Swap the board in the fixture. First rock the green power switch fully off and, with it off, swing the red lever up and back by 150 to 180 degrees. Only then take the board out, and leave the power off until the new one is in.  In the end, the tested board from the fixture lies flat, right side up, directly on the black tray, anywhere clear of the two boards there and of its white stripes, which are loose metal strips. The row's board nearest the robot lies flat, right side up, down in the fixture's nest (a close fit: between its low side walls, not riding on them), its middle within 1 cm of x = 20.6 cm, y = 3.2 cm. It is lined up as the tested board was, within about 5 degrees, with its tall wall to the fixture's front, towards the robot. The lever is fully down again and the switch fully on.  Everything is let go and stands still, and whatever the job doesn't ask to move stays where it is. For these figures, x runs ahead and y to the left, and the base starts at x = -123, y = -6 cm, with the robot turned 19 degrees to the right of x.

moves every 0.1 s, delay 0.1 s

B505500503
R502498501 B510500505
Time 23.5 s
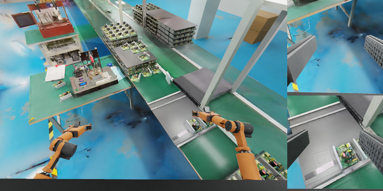C547 R595690389497567574600502503073e603648252 L402705372499568573600500501072e399651234 E500547

R502498501 B515499507
R501499501 B518499509
B519499509
B520499509
B520498509
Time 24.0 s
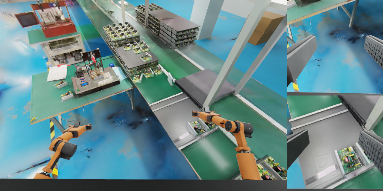C547 R594691392496567574600502503073e602649254 L401705374498568573600500502072e398651236 E500547

B520498509
B520498509
B519498509
B519498509
B519498509
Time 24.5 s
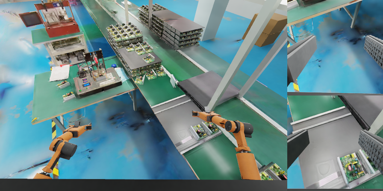C546 R591689394497567574600502503073e599647256 L398703377499568573600500502072e394649238 E500547

B519498509
B519498509
B519498509
B520498509
B520498509
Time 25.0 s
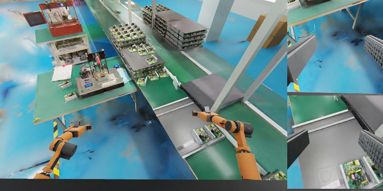C547 R594690393497567574600502503073e602648255 L401704377499568573600500501072e398651238 E500547

B520497509
B520498509
B519498509
B519498509
B519498509
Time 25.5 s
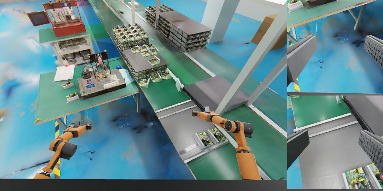C547 R594690395496567574600502503073e603648257 L401704377498568573600500502072e399650238 E500547

B519498509
B520498509
B520498509
B520498509
B520499509
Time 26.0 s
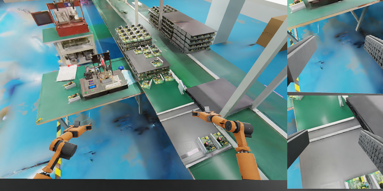C547 R593693394496567574600502504073e602651256 L400708375498568573600500503072e399654236 E500547

B519499509
B519499509
B519499509
B519499509
B520500509
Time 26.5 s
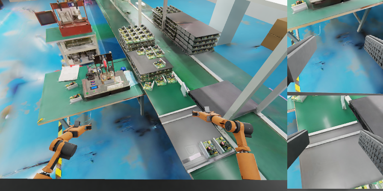C547 R591692390497567574600502503073e598650252 L398707374499568573600500501072e394653235 E500547

B520500509
B520500509
B520500510
B520500509
B520500509
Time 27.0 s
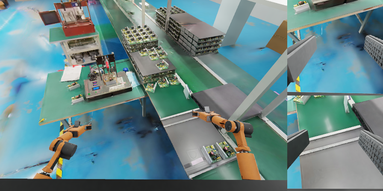C547 R594693394496567574600502503073e602650256 L401707376498568573600500502072e398653237 E500547

B519500509
B519500509
B519500509
B520500509
B520500509
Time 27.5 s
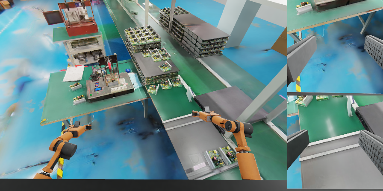C547 R594691391496567574600502503073e602649253 L401705374499568573600500502072e398651236 E500547

B520500509
B520500509
B520500509
B520500509
B520500509
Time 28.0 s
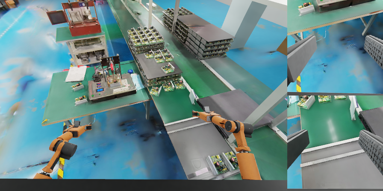C547 R592692392497567574600502502073e598650254 L398707376499568573600500501072e394653238 E500547

B520500509
B520500509
B519500509
B519500509
B519500509
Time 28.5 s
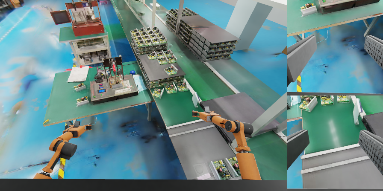C547 R594691395496567574600502504073e603649257 L401705376498568573600500502072e399652237 E500547

B520500509
B520500509
B520500509
B520500509
B520500509
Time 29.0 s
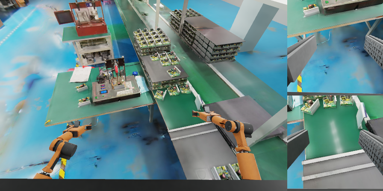C547 R593694392496567574600502504073e602651254 L400708372498568573600500503072e399654233 E500547

B520500509
B520500509
B520500509
B520500509
B520500510
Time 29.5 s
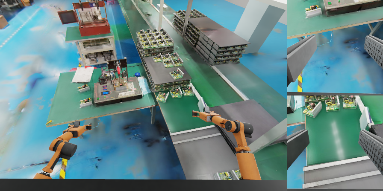C547 R596693393496567574600502504073e605651255 L403707374498568573600500503072e401653235 E500547

B520500509
B519500509
B519500509
B519500509
B520500509
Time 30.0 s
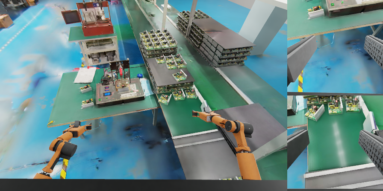C548 R594690393496567574600502504073e603648255 L401704374498568573600500503072e399650235 E500547

B520500509
B520500509
B520500509
B520500509
B520500509
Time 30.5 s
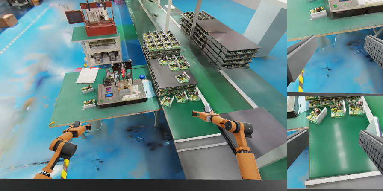C547 R591694394497567574600502503073e598652256 L397708378499568573600500501072e394654239 E500547

B520500509
B520500509
B520499509
B520499509
B520499509
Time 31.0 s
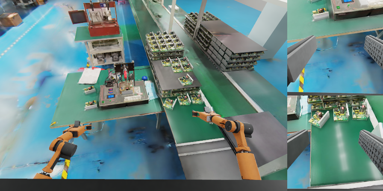C547 R594693397495567574600502505073e604651259 L401707377497568573600500503072e400653238 E500547

B520500509
B520500509
B520500509
B520500509
B519500510
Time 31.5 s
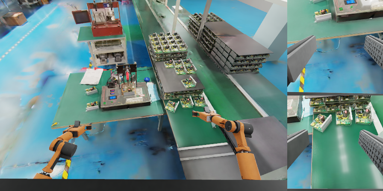C547 R593693390496567574600502503073e601650252 L400707372498568573600500502072e397653234 E500547

B519500509
B519500509
B520500509
B520500509
B520500509
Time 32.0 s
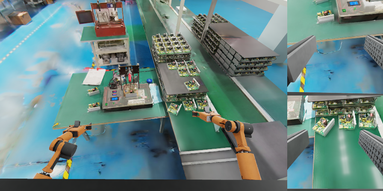C547 R593692392496567574600502504073e602650254 L400706374498568573600500502072e398652235 E500547

B520500509
B520499509
B520499509
B520499509
B520500509
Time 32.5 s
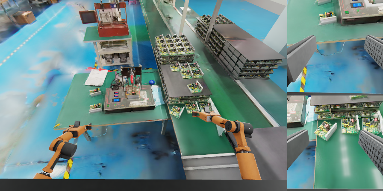C547 R593696393497567574600502503073e601654254 L400710376499568573600500501072e397656238 E500547

B520500509
B520500510
B520500509
B520500509
B520500509
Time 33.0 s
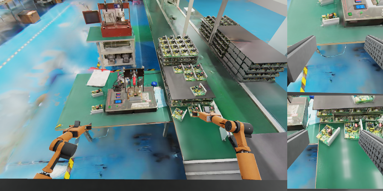C547 R596691392496567574600502504073e605649254 L403705374498568573600500502072e401651236 E500547

B520500509
B520499509
B520499509
B520499509
B520500509
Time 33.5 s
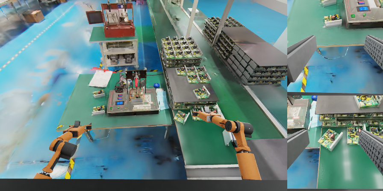C547 R592690394496567574600502503073e600647256 L399704376499568573600500502072e396650238 E500547

B520500509
B520500509
B520500509
B520500509
B520500509
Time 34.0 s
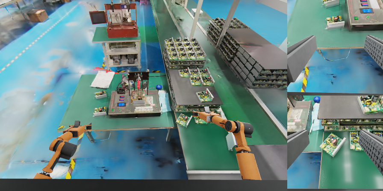C547 R595696398496567574600502503073e604653260 L402710380498568573600500502072e400656241 E500547

B520499509
B520499510
B520499509
B520500509
B520500509
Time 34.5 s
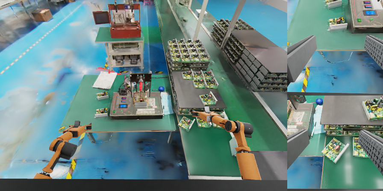C547 R589692393496567574600502503073e598650255 L396707375498568573600500502072e394653236 E500547

B520500509
B520500509
B520499509
B520499509
B520499509
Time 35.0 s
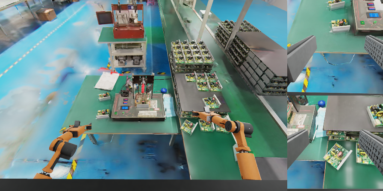C547 R595691393496567574600502503073e603649255 L402705376498568573600500502072e399651237 E500547

B520500509
B520500510
B520500510
B520500509
B520499509
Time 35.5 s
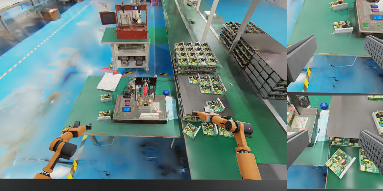C548 R594694392496567574600502503073e603652254 L401708374498568573600500502072e399655235 E500547

B520499509
B520499509
B520500509
B520500509
B520500509
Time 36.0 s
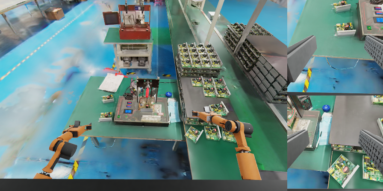C547 R593693395495567574600502505073e604650257 L401707375497568573600500504072e400653236 E500547

B520499509
B520499509
B520499509
B520500509
B520500509
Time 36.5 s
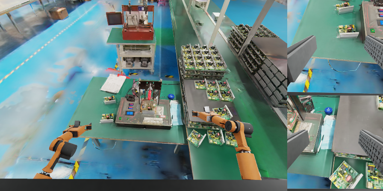C546 R592689394496567574600502503073e601647256 L399703377499568573600500502072e396649238 E500547

B520500509
B520499509
B520499509
B520499509
B520499509
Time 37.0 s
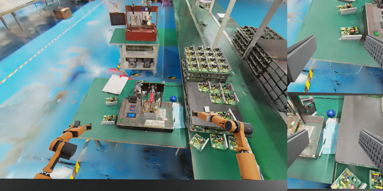C546 R595691395496567574600502503073e603648257 L402705378499568573600500502072e399651239 E500547

B520500509
B520500509
B520500509
B520499509
B520499509
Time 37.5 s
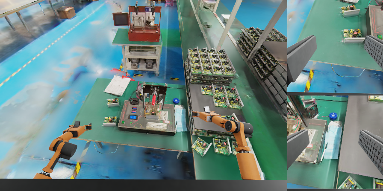C547 R594692393496567574600502504073e604650255 L402706374498568573600500503072e400652235 E500547

B520499509
B520499509
B520500509
B520500509
B520500509
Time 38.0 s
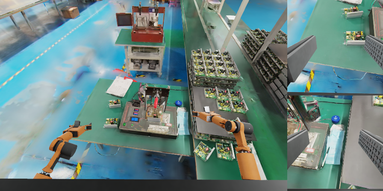C547 R592694391497567574600502503073e600652253 L399708375499568573600500501072e396654236 E500547

B520499509
B520499510
B520499509
B520499509
B520499509
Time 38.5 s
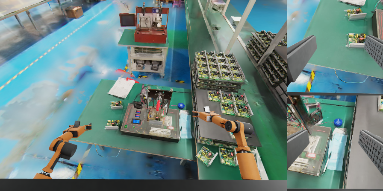C547 R592691393496567574600502503073e600649255 L399705376498568573600500502072e396651237 E500547

B520499509
B520500509
B521500509
B521500509
B521499509
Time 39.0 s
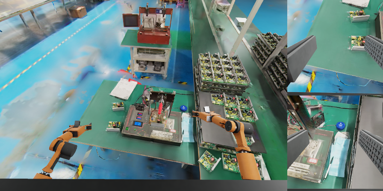C547 R595689391497567574600502503073e602646252 L402703374499568573600500501072e398649235 E500547

B520499509
B520499509
B520499509
B520499509
B520499510
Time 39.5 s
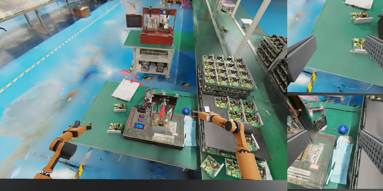C547 R594687391496567574600502504073e603644253 L401701372498568573600500502072e399647234 E500547

B520499509
B520500509
B515500507
B510500504
B506500502
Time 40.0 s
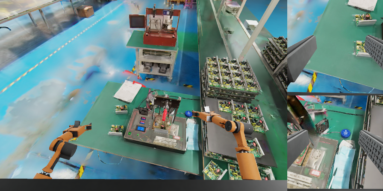C547 R593692391496567574600502503073e602650252 L400706374498568573600500502072e398652235 E500547

hold
hold
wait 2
R495495495503496496500 L518500498498502500490
R489489491507491492500 L537500496496504500489
R483484486510486488500 L555500494494506500473
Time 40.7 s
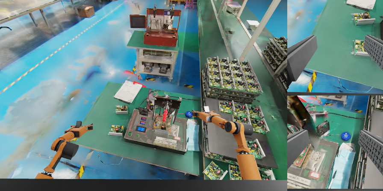C547 R590688390495563577599496509073e603649249 L407705374501570571600500498063e400651238 E500547

R479482482512483486500 L566499493493508501480
R478482480513483485500 L570499493493508501470
R478481480514483485500 L569499493493508500482
R478480481514483485500 L568500494494507500474e518498521
R479481480513483484500 L566501494494507501486e514497524
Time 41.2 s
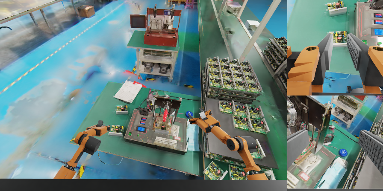C547 R578677381484544588586463535073e617647235 L445705370511579561599499484017e414651246 E500547

R478481481513483485500 L560504498495506501483
R478481481513483485500 L552509502497503500493
R478480481513482484500 L541511505e507496521
R479480482513483485500 L528510506e494497521
R478480481513483485500 L513505504
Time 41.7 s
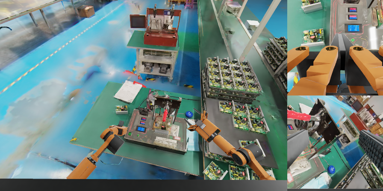C547 R566666370465530589556431545073e637639232 L470710370513582556598499478000e421649255 E500547

R477480481514482484500 L503501502
R478480483514482484500 Le486500509
R476480484514482484500 Le483500511
R473486499511486488500
R468492512509489490500
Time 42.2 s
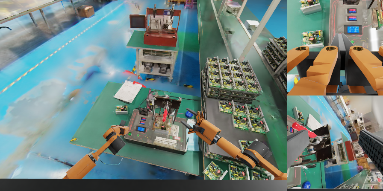C547 R552657363445522580519409538073e652629242 L470710371513582556598500478000e416648260 E500547

R475497518505494495500
R482502520 Le487499509
R490502512 Le487499509
R496500503
hold
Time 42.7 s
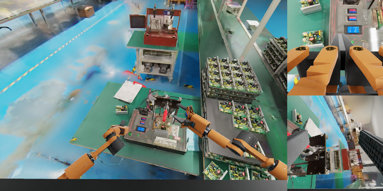C547 R543656370441521578513407535073e651629254 L470710371513582556598500478000e413649262 E500547

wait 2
R500507500e500507500 L500507499e500507500
R500514500e500514500 L500514500e500514500
R500517500e500518500 L500518500e500518501
R500517500e500518500 L501518500e500518501
R500518500e500518500 L500518500e500517500
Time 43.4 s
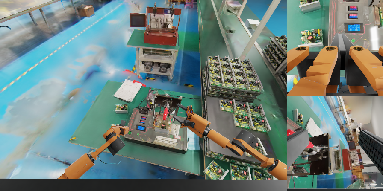C546 R543658369442521579514407535073e649630252 L470711372514582556597500476000e411649264 E500547

R500518500e500517500 L500517500e500517500
R500518500e500518501 L500517500e500518500
R500518500e500518501 L499518500e500518500
R500518500e500518501 L499518500e500518500
R500517500e500518500 L500518500e500517500
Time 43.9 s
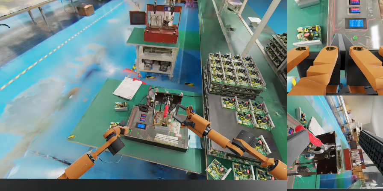C547 R541660370440521578513407535073e650632255 L468714371512582556598500479000e412652262 E500547

R500517500e500518500 L500518500e501517500
R500518500e500518501 L500517500e501518500
R500518501e500518501 L500518500e500518500
R500518501e499518500 L500518500e500517501
R500518500e500518500 L500518500e500517500
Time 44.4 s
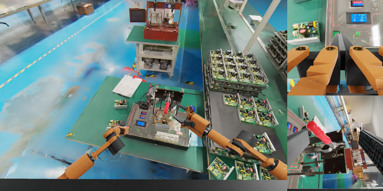C547 R547659369441521578513407535073e654631254 L474713370513582556598500478000e417651262 E500547

R500518500e500518500 L500518500e500518500
R500517500e500518501 L500518500e500518500
R500511500e500512501 L499511500e500512500
R500506500e500506501 L499505500e500506500
R499503500e500503501 L500503500e500503500
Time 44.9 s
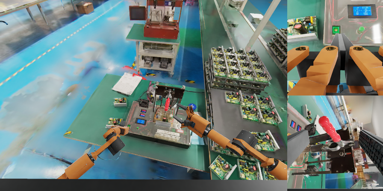C547 R544655371441521578513407535073e651628256 L470709372512582556598500478000e414648263 E500547

R499503500e500504501 L500503500e500504501
R500503500e501505501 L500503500e500505501
R500502500e501505501 L500503500e500506501
R500503500e500504500 L500503500e500504500
R500503500e500503500 L500502500e501503500
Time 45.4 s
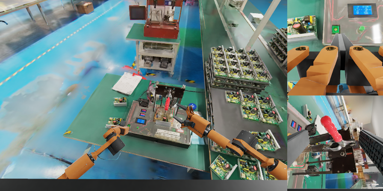C547 R543655371441521578513407535073e651628256 L470709372513582556598500478000e414648263 E500547

R500503500e500504501 L500503500e500504500
R500503500e501504501 L499503500e500505500
R500503501e501505502 L499503500e500506500
R500503501e500504501 L500503500e500505501
R500502500e500503500 L500503500e500503501
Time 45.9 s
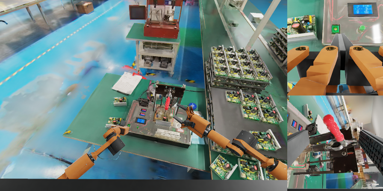C547 R546659369441521578513407535073e653630254 L472712370513582556598500478000e415650262 E500547

R500503500e501504500 L500503500e501504501
R499503500e501505501 L500502500e501505500
R500502500e501505501 L500502500e500506501
R500503500e501504501 L500503500e500505501
Re500502501 Le500502501
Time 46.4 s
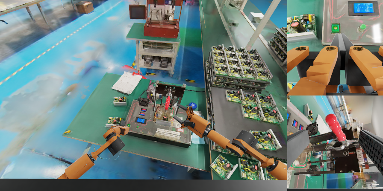C547 R545658369441521578513407535073e653630254 L472712370513582556598500478000e415650262 E500547

Re501502501 Le500502501
Re501502501 Le501502501
Re501502500 Le501502500
Re501502500 Le501502501
hold
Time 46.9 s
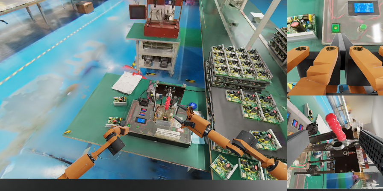C547 R546658369441521578513407535073e652630255 L472712370513582556598500478000e416649263 E500547

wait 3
R496501506500500500495 L501505508
R491502512500500500495 L501509517
R486503518500500500488 L502510526
R483503521500500500491 L502513530e499489532
R482503522500500500487 L502514527e498488531
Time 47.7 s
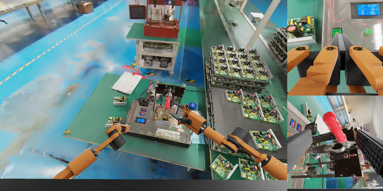C547 R541660376441521578513407535060e648632260 L473717379513582556598500479000e417647269 E500547

R482503522500500500492 L501514525500501501500
R485502518500500500490 L501512515
R488502515501500500495 L501509507
R493501508 L500506502
R497500501 Le496499504
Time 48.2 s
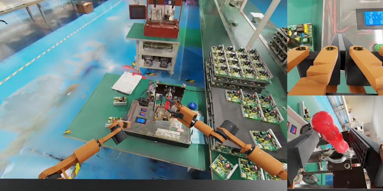C547 R534661385442521578513407535048e642633268 L473723386512582555597501477000e417643278 E500547

Le496499503
hold
hold
L500502501
L501503502
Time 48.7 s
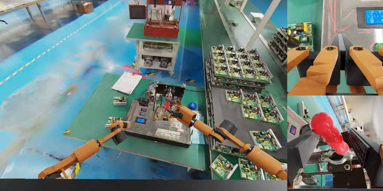C547 R534661385442521578513407535048e641634268 L473723386512582556597500478000e417643279 E500547

L501504501
L500504500e494498505
L500504500e492498506
L499504501
L499504500
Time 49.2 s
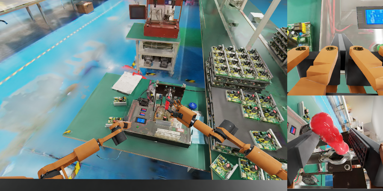C547 R534661385442521578513407535048e641634268 L474724387513582556597500478000e416642281 E500547

L499504500
L500504500
L500504500
L499505499e494499505
L500505499e494498505
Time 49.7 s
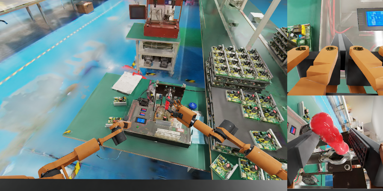C547 R534661385442521578513407535048e641634268 L475725388513581557597500478000e416641282 E500547

L499504500
L499505499
L499505499
L500500500
hold
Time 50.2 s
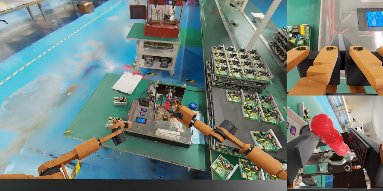C547 R534661385442521578513407535048e641634268 L475726389514581557597500477000e415641283 E500547

hold
L500502499
L499496498
L498490497
L498483491
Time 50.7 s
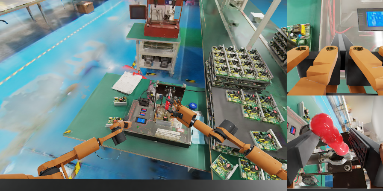C547 R534661385442521578513407535048e641634268 L474724388513582556597500478000e414642282 E500547

L498476487
L497478473
L497483461
L497489463
L499492473
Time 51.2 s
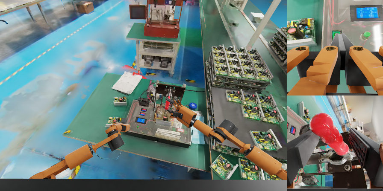C547 R534661385442521578513407535048e641634268 L473714373513582556597500478000e408646274 E500547

L499497485
L500500495e502503493
Le502502496
hold
hold
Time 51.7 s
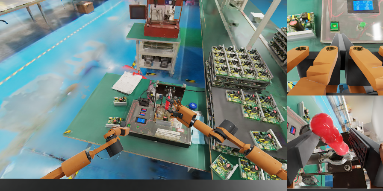C547 R534661385442521578513407535048e641633268 L473713370513582556597500477000e407648269 E500547

hold
R500494498495501505500
R499487496490502511500
R498478497485504517500
R499472497482505521500
R499470501482505521500
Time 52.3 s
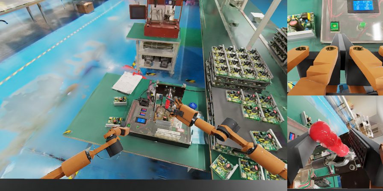C547 R534654382441524577535422552048e642633269 L473713370513582556597500477000e407648269 E500547

R500470505482506521500
R501468509481506522500
R502467513481506521500
R504469519481506520500
R505470525481507521500
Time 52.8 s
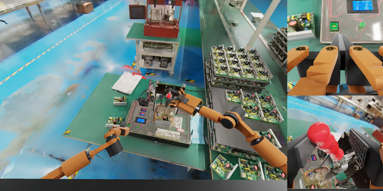C547 R534638388439528574566466567048e639632274 L473713370513582556597500477000e407648269 E500547

R506474531481507521500
R505479533481506520500
R507485536482506519500
R508491539482506518500
R508499541482507517500
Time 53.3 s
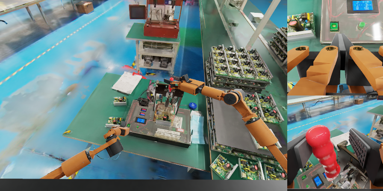C547 R536627406437530571577517561048e630629286 L473713369513582556597500477000e407648269 E500547

R508506540482507517500e474496522
R507514538482507517500e473497519
R506520535481507517500
R506526531481507517500
R505531525482507516500
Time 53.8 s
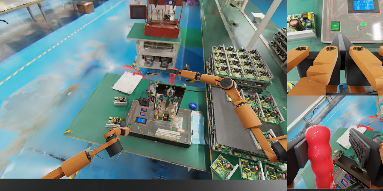C547 R541633427436533569571560537048e618625297 L473713369513582556597500477000e407648269 E500547

R503529518484507514500
R501524511488505511500
R501515505494503505500
R500505500
R502503499
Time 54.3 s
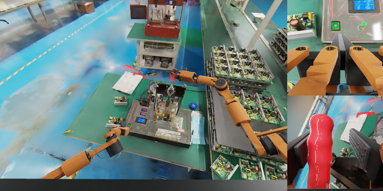C547 R542642432436535569562576519048e611624301 L473713369513582556597500477000e407648269 E500547

R501502500
R501502500e496501500
R501501499
R501502499
R502502499
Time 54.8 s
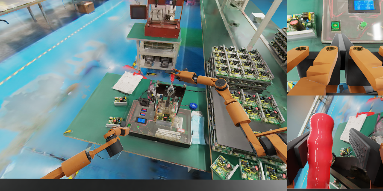C547 R542643432436535569562576519048e612625300 L473713369513582556597500477000e407648269 E500547

hold
R506496492501499498500
R512490485503498497500
R520485477504498496512
R523480472505498495512
R525484464506499490515
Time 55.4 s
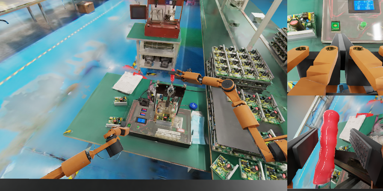C547 R548636423436535568566570526056e621627293 L473713369513582556597500477000e407648269 E500547

R524490458506500487509
R520503450506502480506
R518519444504505475500e524510466
R515520441504505473500e514512468
R515523442504506473500
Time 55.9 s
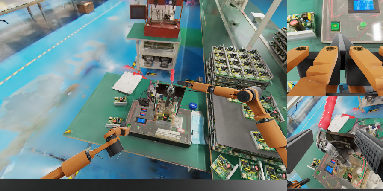C547 R558639395456550575589538527063e634632278 L473713370513582556597500477000e407648269 E500547

R507530444504507474500
R502538449503509476500
R490548465501513482505
R477556477500514489505e438535475
R470555491501514494506e433530475
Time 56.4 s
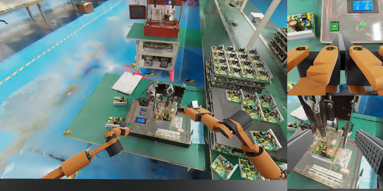C547 R557661374494557582600501507066e621642266 L473713369513582556597500477000e407648269 E500547

R465557499500514499500
R462556501500514500505
R466556502500514499500
R472551506500511500500
R477545511500508500500
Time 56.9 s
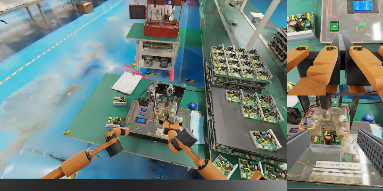C547 R539692374515558580598501481069e590650260 L473713369513582556597500477000e407648269 E500547

R488531512500504499500
R498519512e489498505
R500507508
R499502502
hold
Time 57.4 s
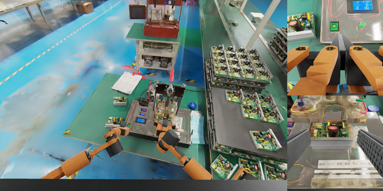C547 R538702378519557580597499477069e581649262 L473713369513582556597500477000e407648269 E500547

hold
hold
R501505506
R502510511500499500500
R504514517500499500496
R505518522
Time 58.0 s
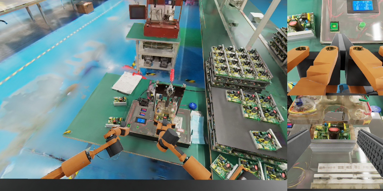C547 R539705383519557580597499478069e580648265 L473713369513582556597500477000e407648269 E500547

R504517521500499500492
R503515520500499500494
R503513518500500500493
R504513517
R502510514500500500494
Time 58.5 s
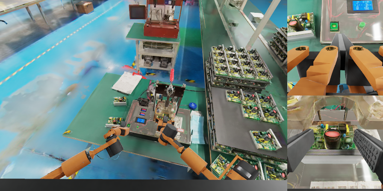C547 R542714393518557580598499478058e578645272 L473713369513582556597500477000e407648269 E500547

R502508511
R500504506
hold
hold
hold
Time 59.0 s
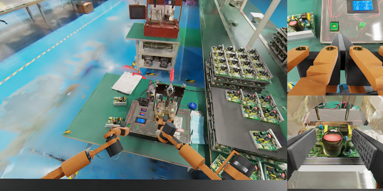C547 R542716396518558580598499478055e576643276 L473713369513582556597500477000e407648269 E500547

hold
R500501500500500500460
R500501499500500500460
R500500500500500500460
R501500500500500500476
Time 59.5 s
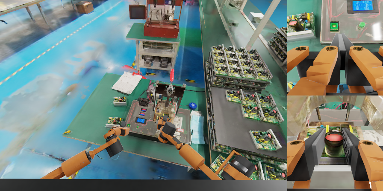C547 R542716396518557580598500478024e576643276 L473713369513582556597500477000e407648269 E500547

R501500500500500500477
R500500500500500500477
hold
R500492500
R500483500
R501488500
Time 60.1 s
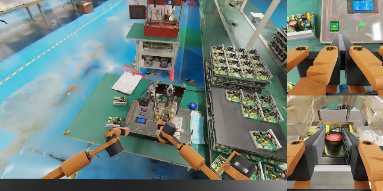C547 R540712396517558580598500479024e577643275 L473713369513582556597500477000e407648269 E500547

R501497500
hold
hold
hold
R498500490
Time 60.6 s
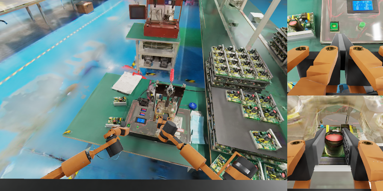C547 R541712395518558580598500478024e578645273 L473713369513582556597500477000e407648269 E500547

R496499480
R493498464
R490498448
R500492439500494500490
R512486436501489500490
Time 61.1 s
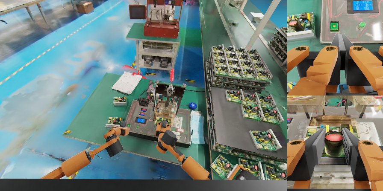C547 R536708375513557581599501483025e588648259 L473713369513582556597500477000e407648269 E500547

R529487437502484499490
R535489440501480499490
R538487441501478500490
R539488440502477500490e598468452
R542492440501478499490e591456456
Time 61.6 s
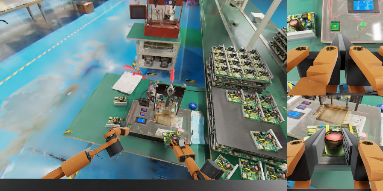C547 R553700343483554582598500520025e630644233 L473713369513582556597500477000e407648269 E500547

R536489438501478501490
R536491437500478500490
R537492438500478499490
R531491435501478500490
R530492434501478499490e537437468
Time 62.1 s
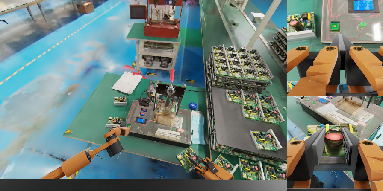C547 R570694310450552570582500558025e667614215 L473713369513582556597500477000e407648269 E500547

R527493432500479499490
R526493433499480500490
R523495431499480500490
R521496430499481500490
R519497429498482500490
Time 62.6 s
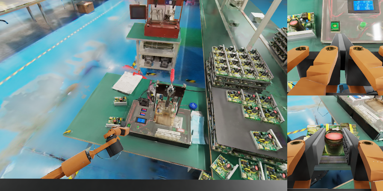C547 R582690273428552546553499585024e678587203 L473713369513582556597500477000e407648269 E500547

R517498430499482499490
R515498430499482499490
R514498429499483500490
R512500429499484500490
R510501430499484499490
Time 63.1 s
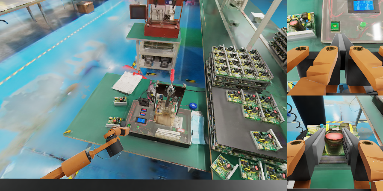C547 R590689236418553520523499597024e681573201 L473713369513582556597500477000e407648269 E500547

R508502430499484499490
R508503428499485499490
R506505428499486499490
R504507429499486499490
R502511431500487499490
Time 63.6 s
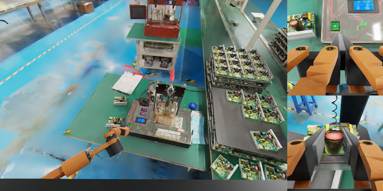C547 R594691198417556495494499600024e681570198 L473713369513582556597500477000e407648269 E500547

R501514431500488498490
R499518438499490498490
R497520446499491499490
R497522461500493499490
R498522473500496500490
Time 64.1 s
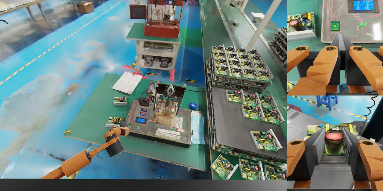C547 R594701166421558479475501597024e677577193 L473713369513582556597500477000e407648269 E500547

R498520483500498500490
R498519490
R498515495500499500490
R498511497e492509491
R499505499e494504492
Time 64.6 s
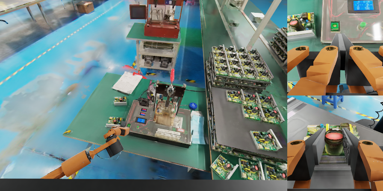C547 R594710162422558478473500596024e673585189 L473713369513582556597500477000e407648269 E500547

hold
hold
hold
hold
R500502500
R500505499
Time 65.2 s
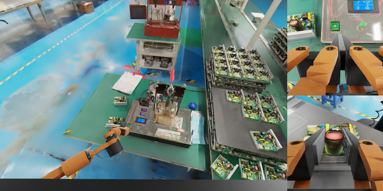C547 R594711162422558478473500596024e672586188 L473713369513582556597500477000e407648269 E500547

R500505500
R499504500
R500505500
R500504500
R500504500
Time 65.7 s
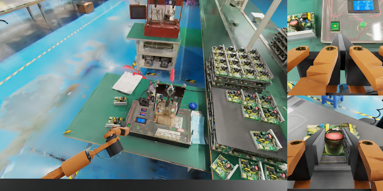C547 R594713161422558477473501596024e671588187 L473713369513582556597500477000e407648269 E500547

R499505500
R499505500
R500504500
R500505500
R500504500
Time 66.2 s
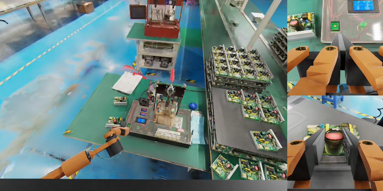C547 R593715161421557477472500596025e670590187 L473713369513582556597500477000e407648269 E500547

R500500500
hold
hold
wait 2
R500502500500500500520
R500501500500500500520
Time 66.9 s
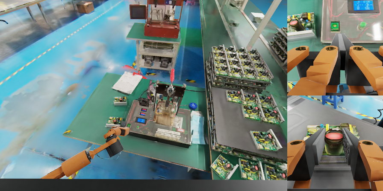C547 R593715161421557477472500596025e670590187 L473713369513582556597500477000e407648269 E500547

R500500500500500500518
R500500500500500500506
hold
hold
hold
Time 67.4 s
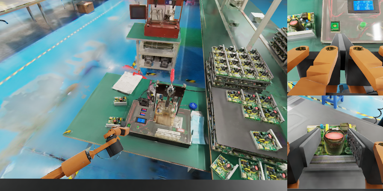C547 R593715161421557477473501596042e671589187 L473713369513582556597500477000e407648269 E500547

R505492501501499500526
R509484502501499500526
R511472508500501500524
R513463514500502500510
R516465532500505500505
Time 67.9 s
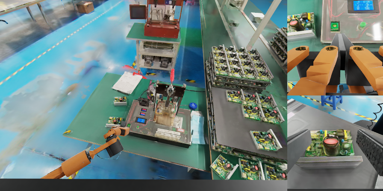C547 R596703165421557479474500597070e675581190 L473713369513582556597500477000e407648269 E500547

R518469549500508499500
R518477561500511499500
R518485564500512499500
R518490566500512499500
R517493567501513500500
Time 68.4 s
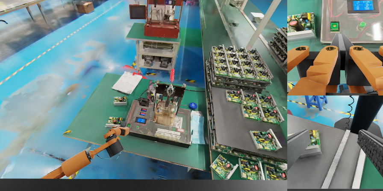C547 R606692196419558495494501600070e681567198 L473713369513582556597500477000e407648269 E500547

R518496569501514500500
R518497567500514499500
R518498567501514499500
R519499567501515500500
R519500567500516500500
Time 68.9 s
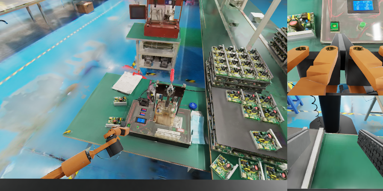C547 R616691233421559518522501597070e683566203 L473713369513582556597500477000e407648269 E500547

R520501569501516500500
R521502569501517500500
R520503567501517500500
R521504567501517500500
R520505567501518500500
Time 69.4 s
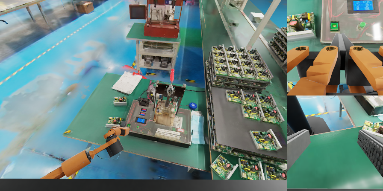C547 R627692269431559542552501585070e682572204 L473713369513582556597500477000e407648269 E500547

R518509564501518500500
R516512561501517501500
R508516549502513501500
R501520537501509500500
R497518522500504500500
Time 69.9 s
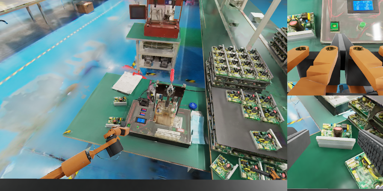C547 R634699298445558560574501567070e680584205 L473713369513582556597500477000e407648269 E500547

R495513513
R497506506
R499502502
hold
hold
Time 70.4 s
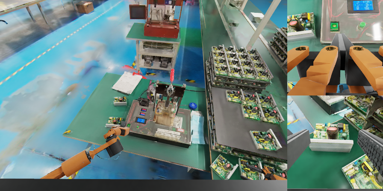C547 R633703302445558561575500567070e678592207 L473713369513582556597500477000e407648269 E500547

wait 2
R494507503500502500500
R488514507500503500500
R484519511500503500492
R483521514500503500492
R484519516501501500488
R486516516501500500494
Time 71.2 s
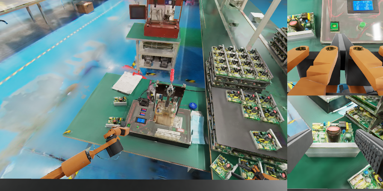C547 R626712307448558563577500563060e675601209 L473713369513582556597500477000e407648269 E500547

R488513514500500500494
R491511511
R496506506
R498501502
hold
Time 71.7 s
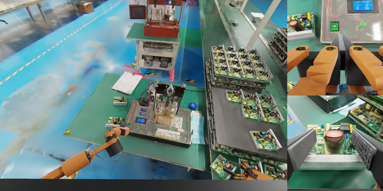C547 R622717312448558563578500563055e672607212 L473713369513582556597500477000e407648269 E500547

hold
hold
R500501500500500500460
R500501500500500500460
R501500500500500500460
R501500500500500500476
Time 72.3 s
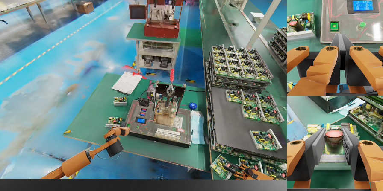C547 R622717312448558563578500563024e672607212 L473713369513582556597500477000e407648269 E500547

R500500500500500500477
R500500500500500500477
R500495500
R500489500
R500488499
R500488500
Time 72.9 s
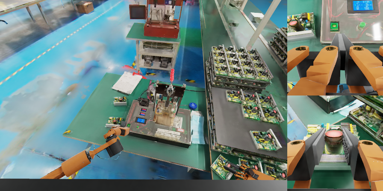C547 R622714311448558563577500563024e673605211 L473713369513582556597500477000e407648269 E500547

R501493500
hold
hold
hold
R497494493
R493489486
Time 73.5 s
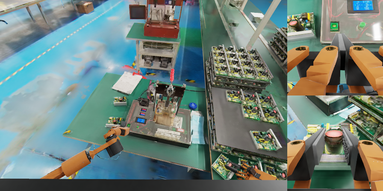C547 R621711311448558563578500563024e674602210 L473713369513582556597500477000e407648269 E500547

R480486481500501500490
R466484478500502501490
R449488491500506501490
R440495505500509500490
R437498519500511500490
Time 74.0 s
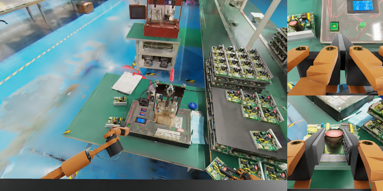C547 R601704305454558567582500557024e671603207 L473713369513582556597500477000e407648269 E500547

R438501527500513501490
R440502535501515501490e459562516
R443504538500516500490
R445504542500517501490
R444503545500517502490
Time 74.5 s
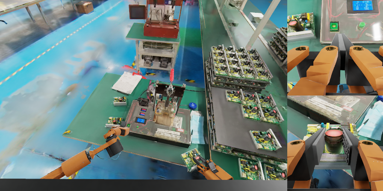C547 R571707324475558578595500531024e649630216 L473713369513582556597500477000e407648269 E500547

R448503550500517501490
R452504551500517501490e403544521
R455504555500517500490e399534526
R457504556500517501490
R465503560500516501490
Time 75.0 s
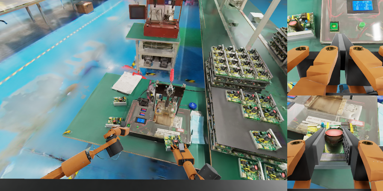C547 R548710352501558581600499499024e605651231 L473713369513582556597500477000e407648269 E500547

R470503559500514500490
R480503552500510500490
R486501545500507500490
R493501536500504500490
R497501528500502500490
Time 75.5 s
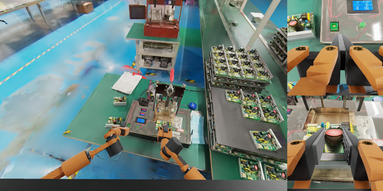C547 R539712378516558580598499481025e577650253 L473713369513582556597500477000e407648269 E500547

R500501521
R501500516
R500500507
R500499502
hold
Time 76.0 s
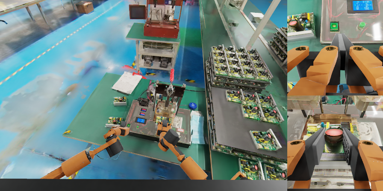C547 R539712384517558579598500480025e575648261 L473713369513582556597500477000e407648269 E500547

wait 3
R500500506
R501500511
R502499517
R503499520
R503501520
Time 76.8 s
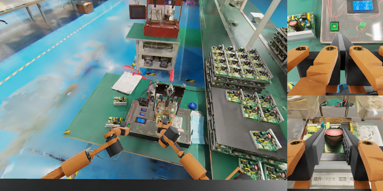C547 R540712390517558579598499480025e574647265 L473713369513582556597500477000e407648269 E500547

R502502518501501500490
R500504510
R499505503
R500503500
hold
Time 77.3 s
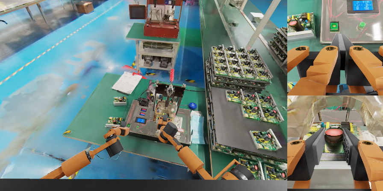C547 R541714395518558580598500478025e572644270 L473713369513582556597500477000e407648269 E500547

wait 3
R499503500
R499505500
R500504500
R499504500
R499504500
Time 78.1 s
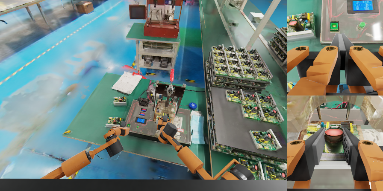C547 R541716395518558580598500478025e572644270 L473713369513582556597500477000e407648269 E500547

R500503500
R500504501
R499505501
R500500500
R500500500
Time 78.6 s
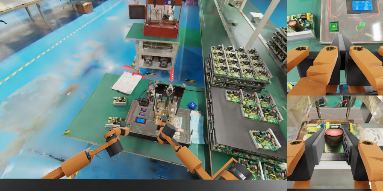C547 R540717395518558580598500479025e571644271 L473713369513582556597500477000e407648269 E500547

R499502500
R499500499
R499499499
R499500499
hold
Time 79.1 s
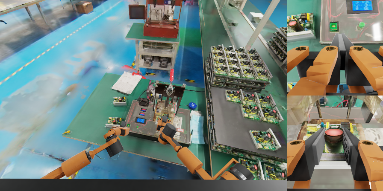C547 R540717395517558580598500479025e572644270 L473713369513582556597500477000e407648269 E500547

hold
R500500500500500500520
R500501500500500500520
R499501500500500500518
R499500500500500500506
hold
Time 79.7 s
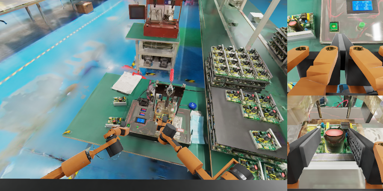C547 R540717395517557580598500479042e572644270 L473713369513582556597500477000e407648269 E500547

hold
hold
R498494493500500500520
R497487485500500500520
R496481479500501500521
R496479473499501500511
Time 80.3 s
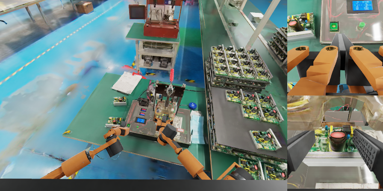C547 R539710390518557581598500479062e573646265 L473713369513582556597500477000e407648269 E500547

R495482476499500500510
R496485480500501500507
R499494489500501500505
R499499497e504501501
hold
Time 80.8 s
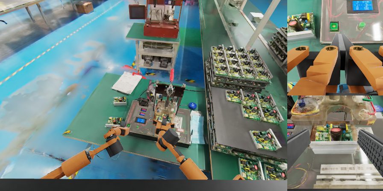C547 R537704381518557580598500478070e574649258 L473713369513582556597500477000e407648269 E500547

hold
hold
hold
R508486498499496500500
R515472495499493500500
R524460491500491501500
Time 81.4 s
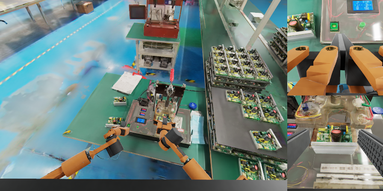C547 R540697382514557581599500483070e582650257 L473713369513582556597500477000e407648269 E500547

R530449490500489500500
R530445489500488500500
R530446490500488501500
R530443493500487502500
R530443495500487503500
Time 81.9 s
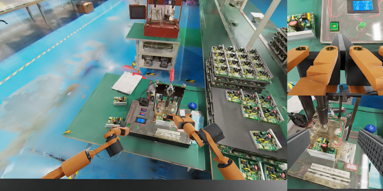C547 R555668375493558581600501507070e607649257 L473713369513582556597500477000e407648269 E500547

R522445512499487510500e545483521
R516446527499488515500e537479528
R506455541499490521500
R499464553498492525500
R493472555496494527496
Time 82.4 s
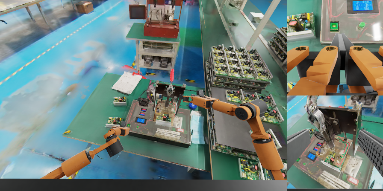C547 R560643392459552575591532528070e624639271 L473713369513582556597500477000e407648269 E500547

R491475557496495526500
R486479555497495524493
R483486551498496520495
R480494539499498511491
R479506529499500503493
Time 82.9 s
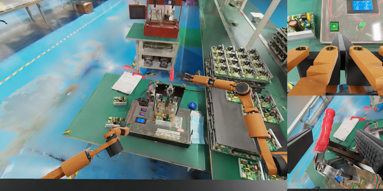C547 R554635419437536569570564531062e617632289 L473713369513582556597500477000e407648269 E500547

R477508524500500501489
R478510522500500501494
R482508518500499500493
R484506514
R492503507e488498505
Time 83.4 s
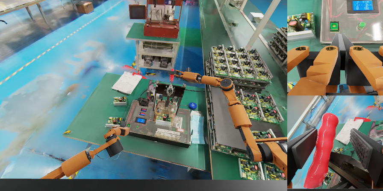C547 R544640429436536568570564532048e607628297 L473713369513582556597500477000e407648269 E500547

R497500502
hold
hold
hold
R499494494505499496500
R498487488509497492500
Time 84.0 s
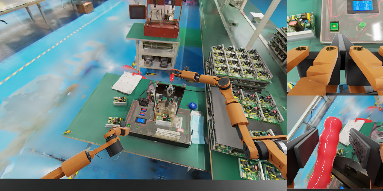C547 R542637429436535569571562535048e606628297 L473713369513582556597500477000e407648269 E500547

R496482479513495488500
R495481472516493485500
R495485468516493485500
R495490466516494485500
R493496463517494484500
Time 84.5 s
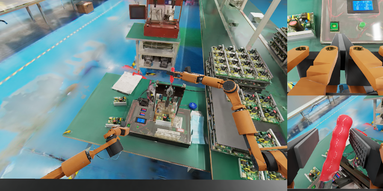C547 R541628415438531572578528556048e613634287 L473713369513582556597500477000e407648269 E500547

R493502463517494484500
R493509464517494483500
R493514463517494483500
R494519468516494483500
R495525469517494481500
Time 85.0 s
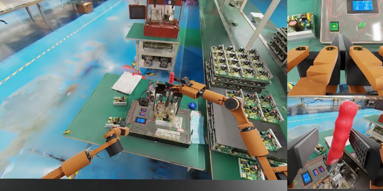C547 R537632396439527574572481566048e622640272 L473713369513582556597500477000e407648269 E500547

R496527475517494481500
R497529480517495482500
R497530484518495481500
R498531487517494481500
R499530493517494481500
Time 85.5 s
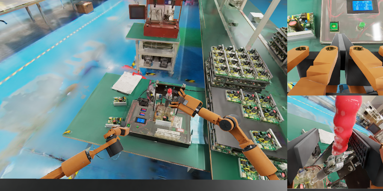C547 R534646386440523576550436559048e630641263 L473713369513582556597500477000e407648269 E500547

R500528497517495481500e514494501
R501528500517495481500e512493506
R501527503517495481500
R502521506515496483500
R502518507513497485500
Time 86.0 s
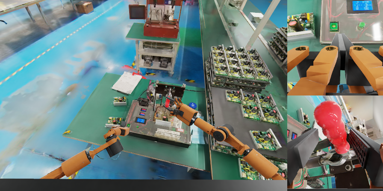C547 R534660386440520578516408536048e637637265 L473713369513582556597500477000e407648269 E500547

R501515505510497487500
R501511505508498490500
R500506503504499495500
R499503501
R500502500
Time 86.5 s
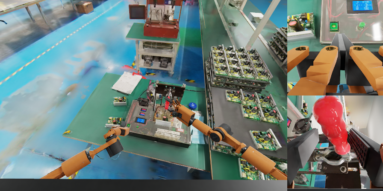C547 R534664388441519578502403524048e638635269 L473713369513582556597500477000e407648269 E500547

R500502499
R500502499
R500502500
R500503500
R500503500
R502499495497500503500 L499504507
R504495491495501505500 L499507514
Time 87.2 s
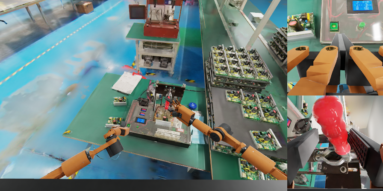C547 R534663388440519578503404526048e639635267 L472714370512582556597501477000e407647270 E500547

R510491483494502506500 L499510521
R515487476494502508500 L500513525
R523489469496501505512 L500514523
R526490466499500501512 L500514518
R529491465499501501518 L501511512
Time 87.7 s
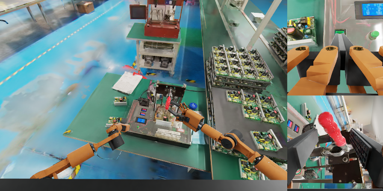C547 R544659374440520578512407534056e647634254 L472721381512582556597501477000e410645276 E500547

R528491464499501501512 L501509506
R522494472499500500512 L501505502
R518496478499500500507
R509499489499500500505
R502500498
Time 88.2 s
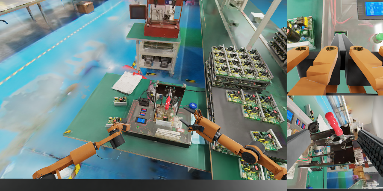C547 R555655361441521578513407535070e657629241 L473723382513582555597501477000e412644278 E500547

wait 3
L500501500
L500503501
L500504501
L500504500
L500504500
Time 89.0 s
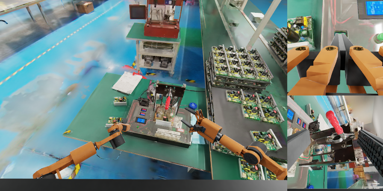C547 R555655361441522578513407536070e658628241 L473725382512582555597500477000e412644278 E500547

L500504500
L500500500
L500500500
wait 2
L501493500
L501486499
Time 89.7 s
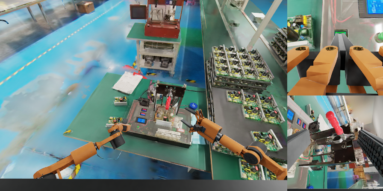C547 R555655361441522578513407536070e658628241 L473724382513582556597500477000e411644277 E500547

L502480485500500500539
L502475472500500500539
L501480470500500500540
L500485472500500500540
L500493483500500500534
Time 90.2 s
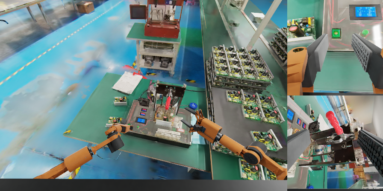C547 R555655361441522578513407536070e658628241 L473712372513582556598500478049e408647272 E500547

L500500496500500500523
L500501500500500500510
hold
hold
hold
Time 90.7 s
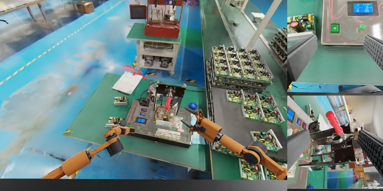C547 R555655361441522578513407536070e658628241 L473712370513582556598500478070e407648269 E500547

hold
hold
hold
hold
hold
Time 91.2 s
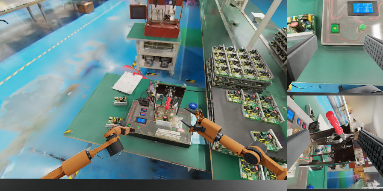C547 R555655361441522578513407536070e658628241 L473712370513582556598500478070e407648269 E500547

hold
hold
hold
hold
hold
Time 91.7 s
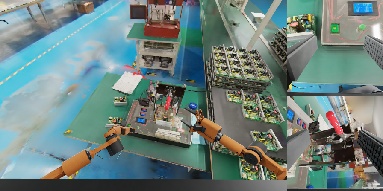C547 R555655361441522578513407536070e658628241 L473712370513582556598500478070e407648269 E500547

done
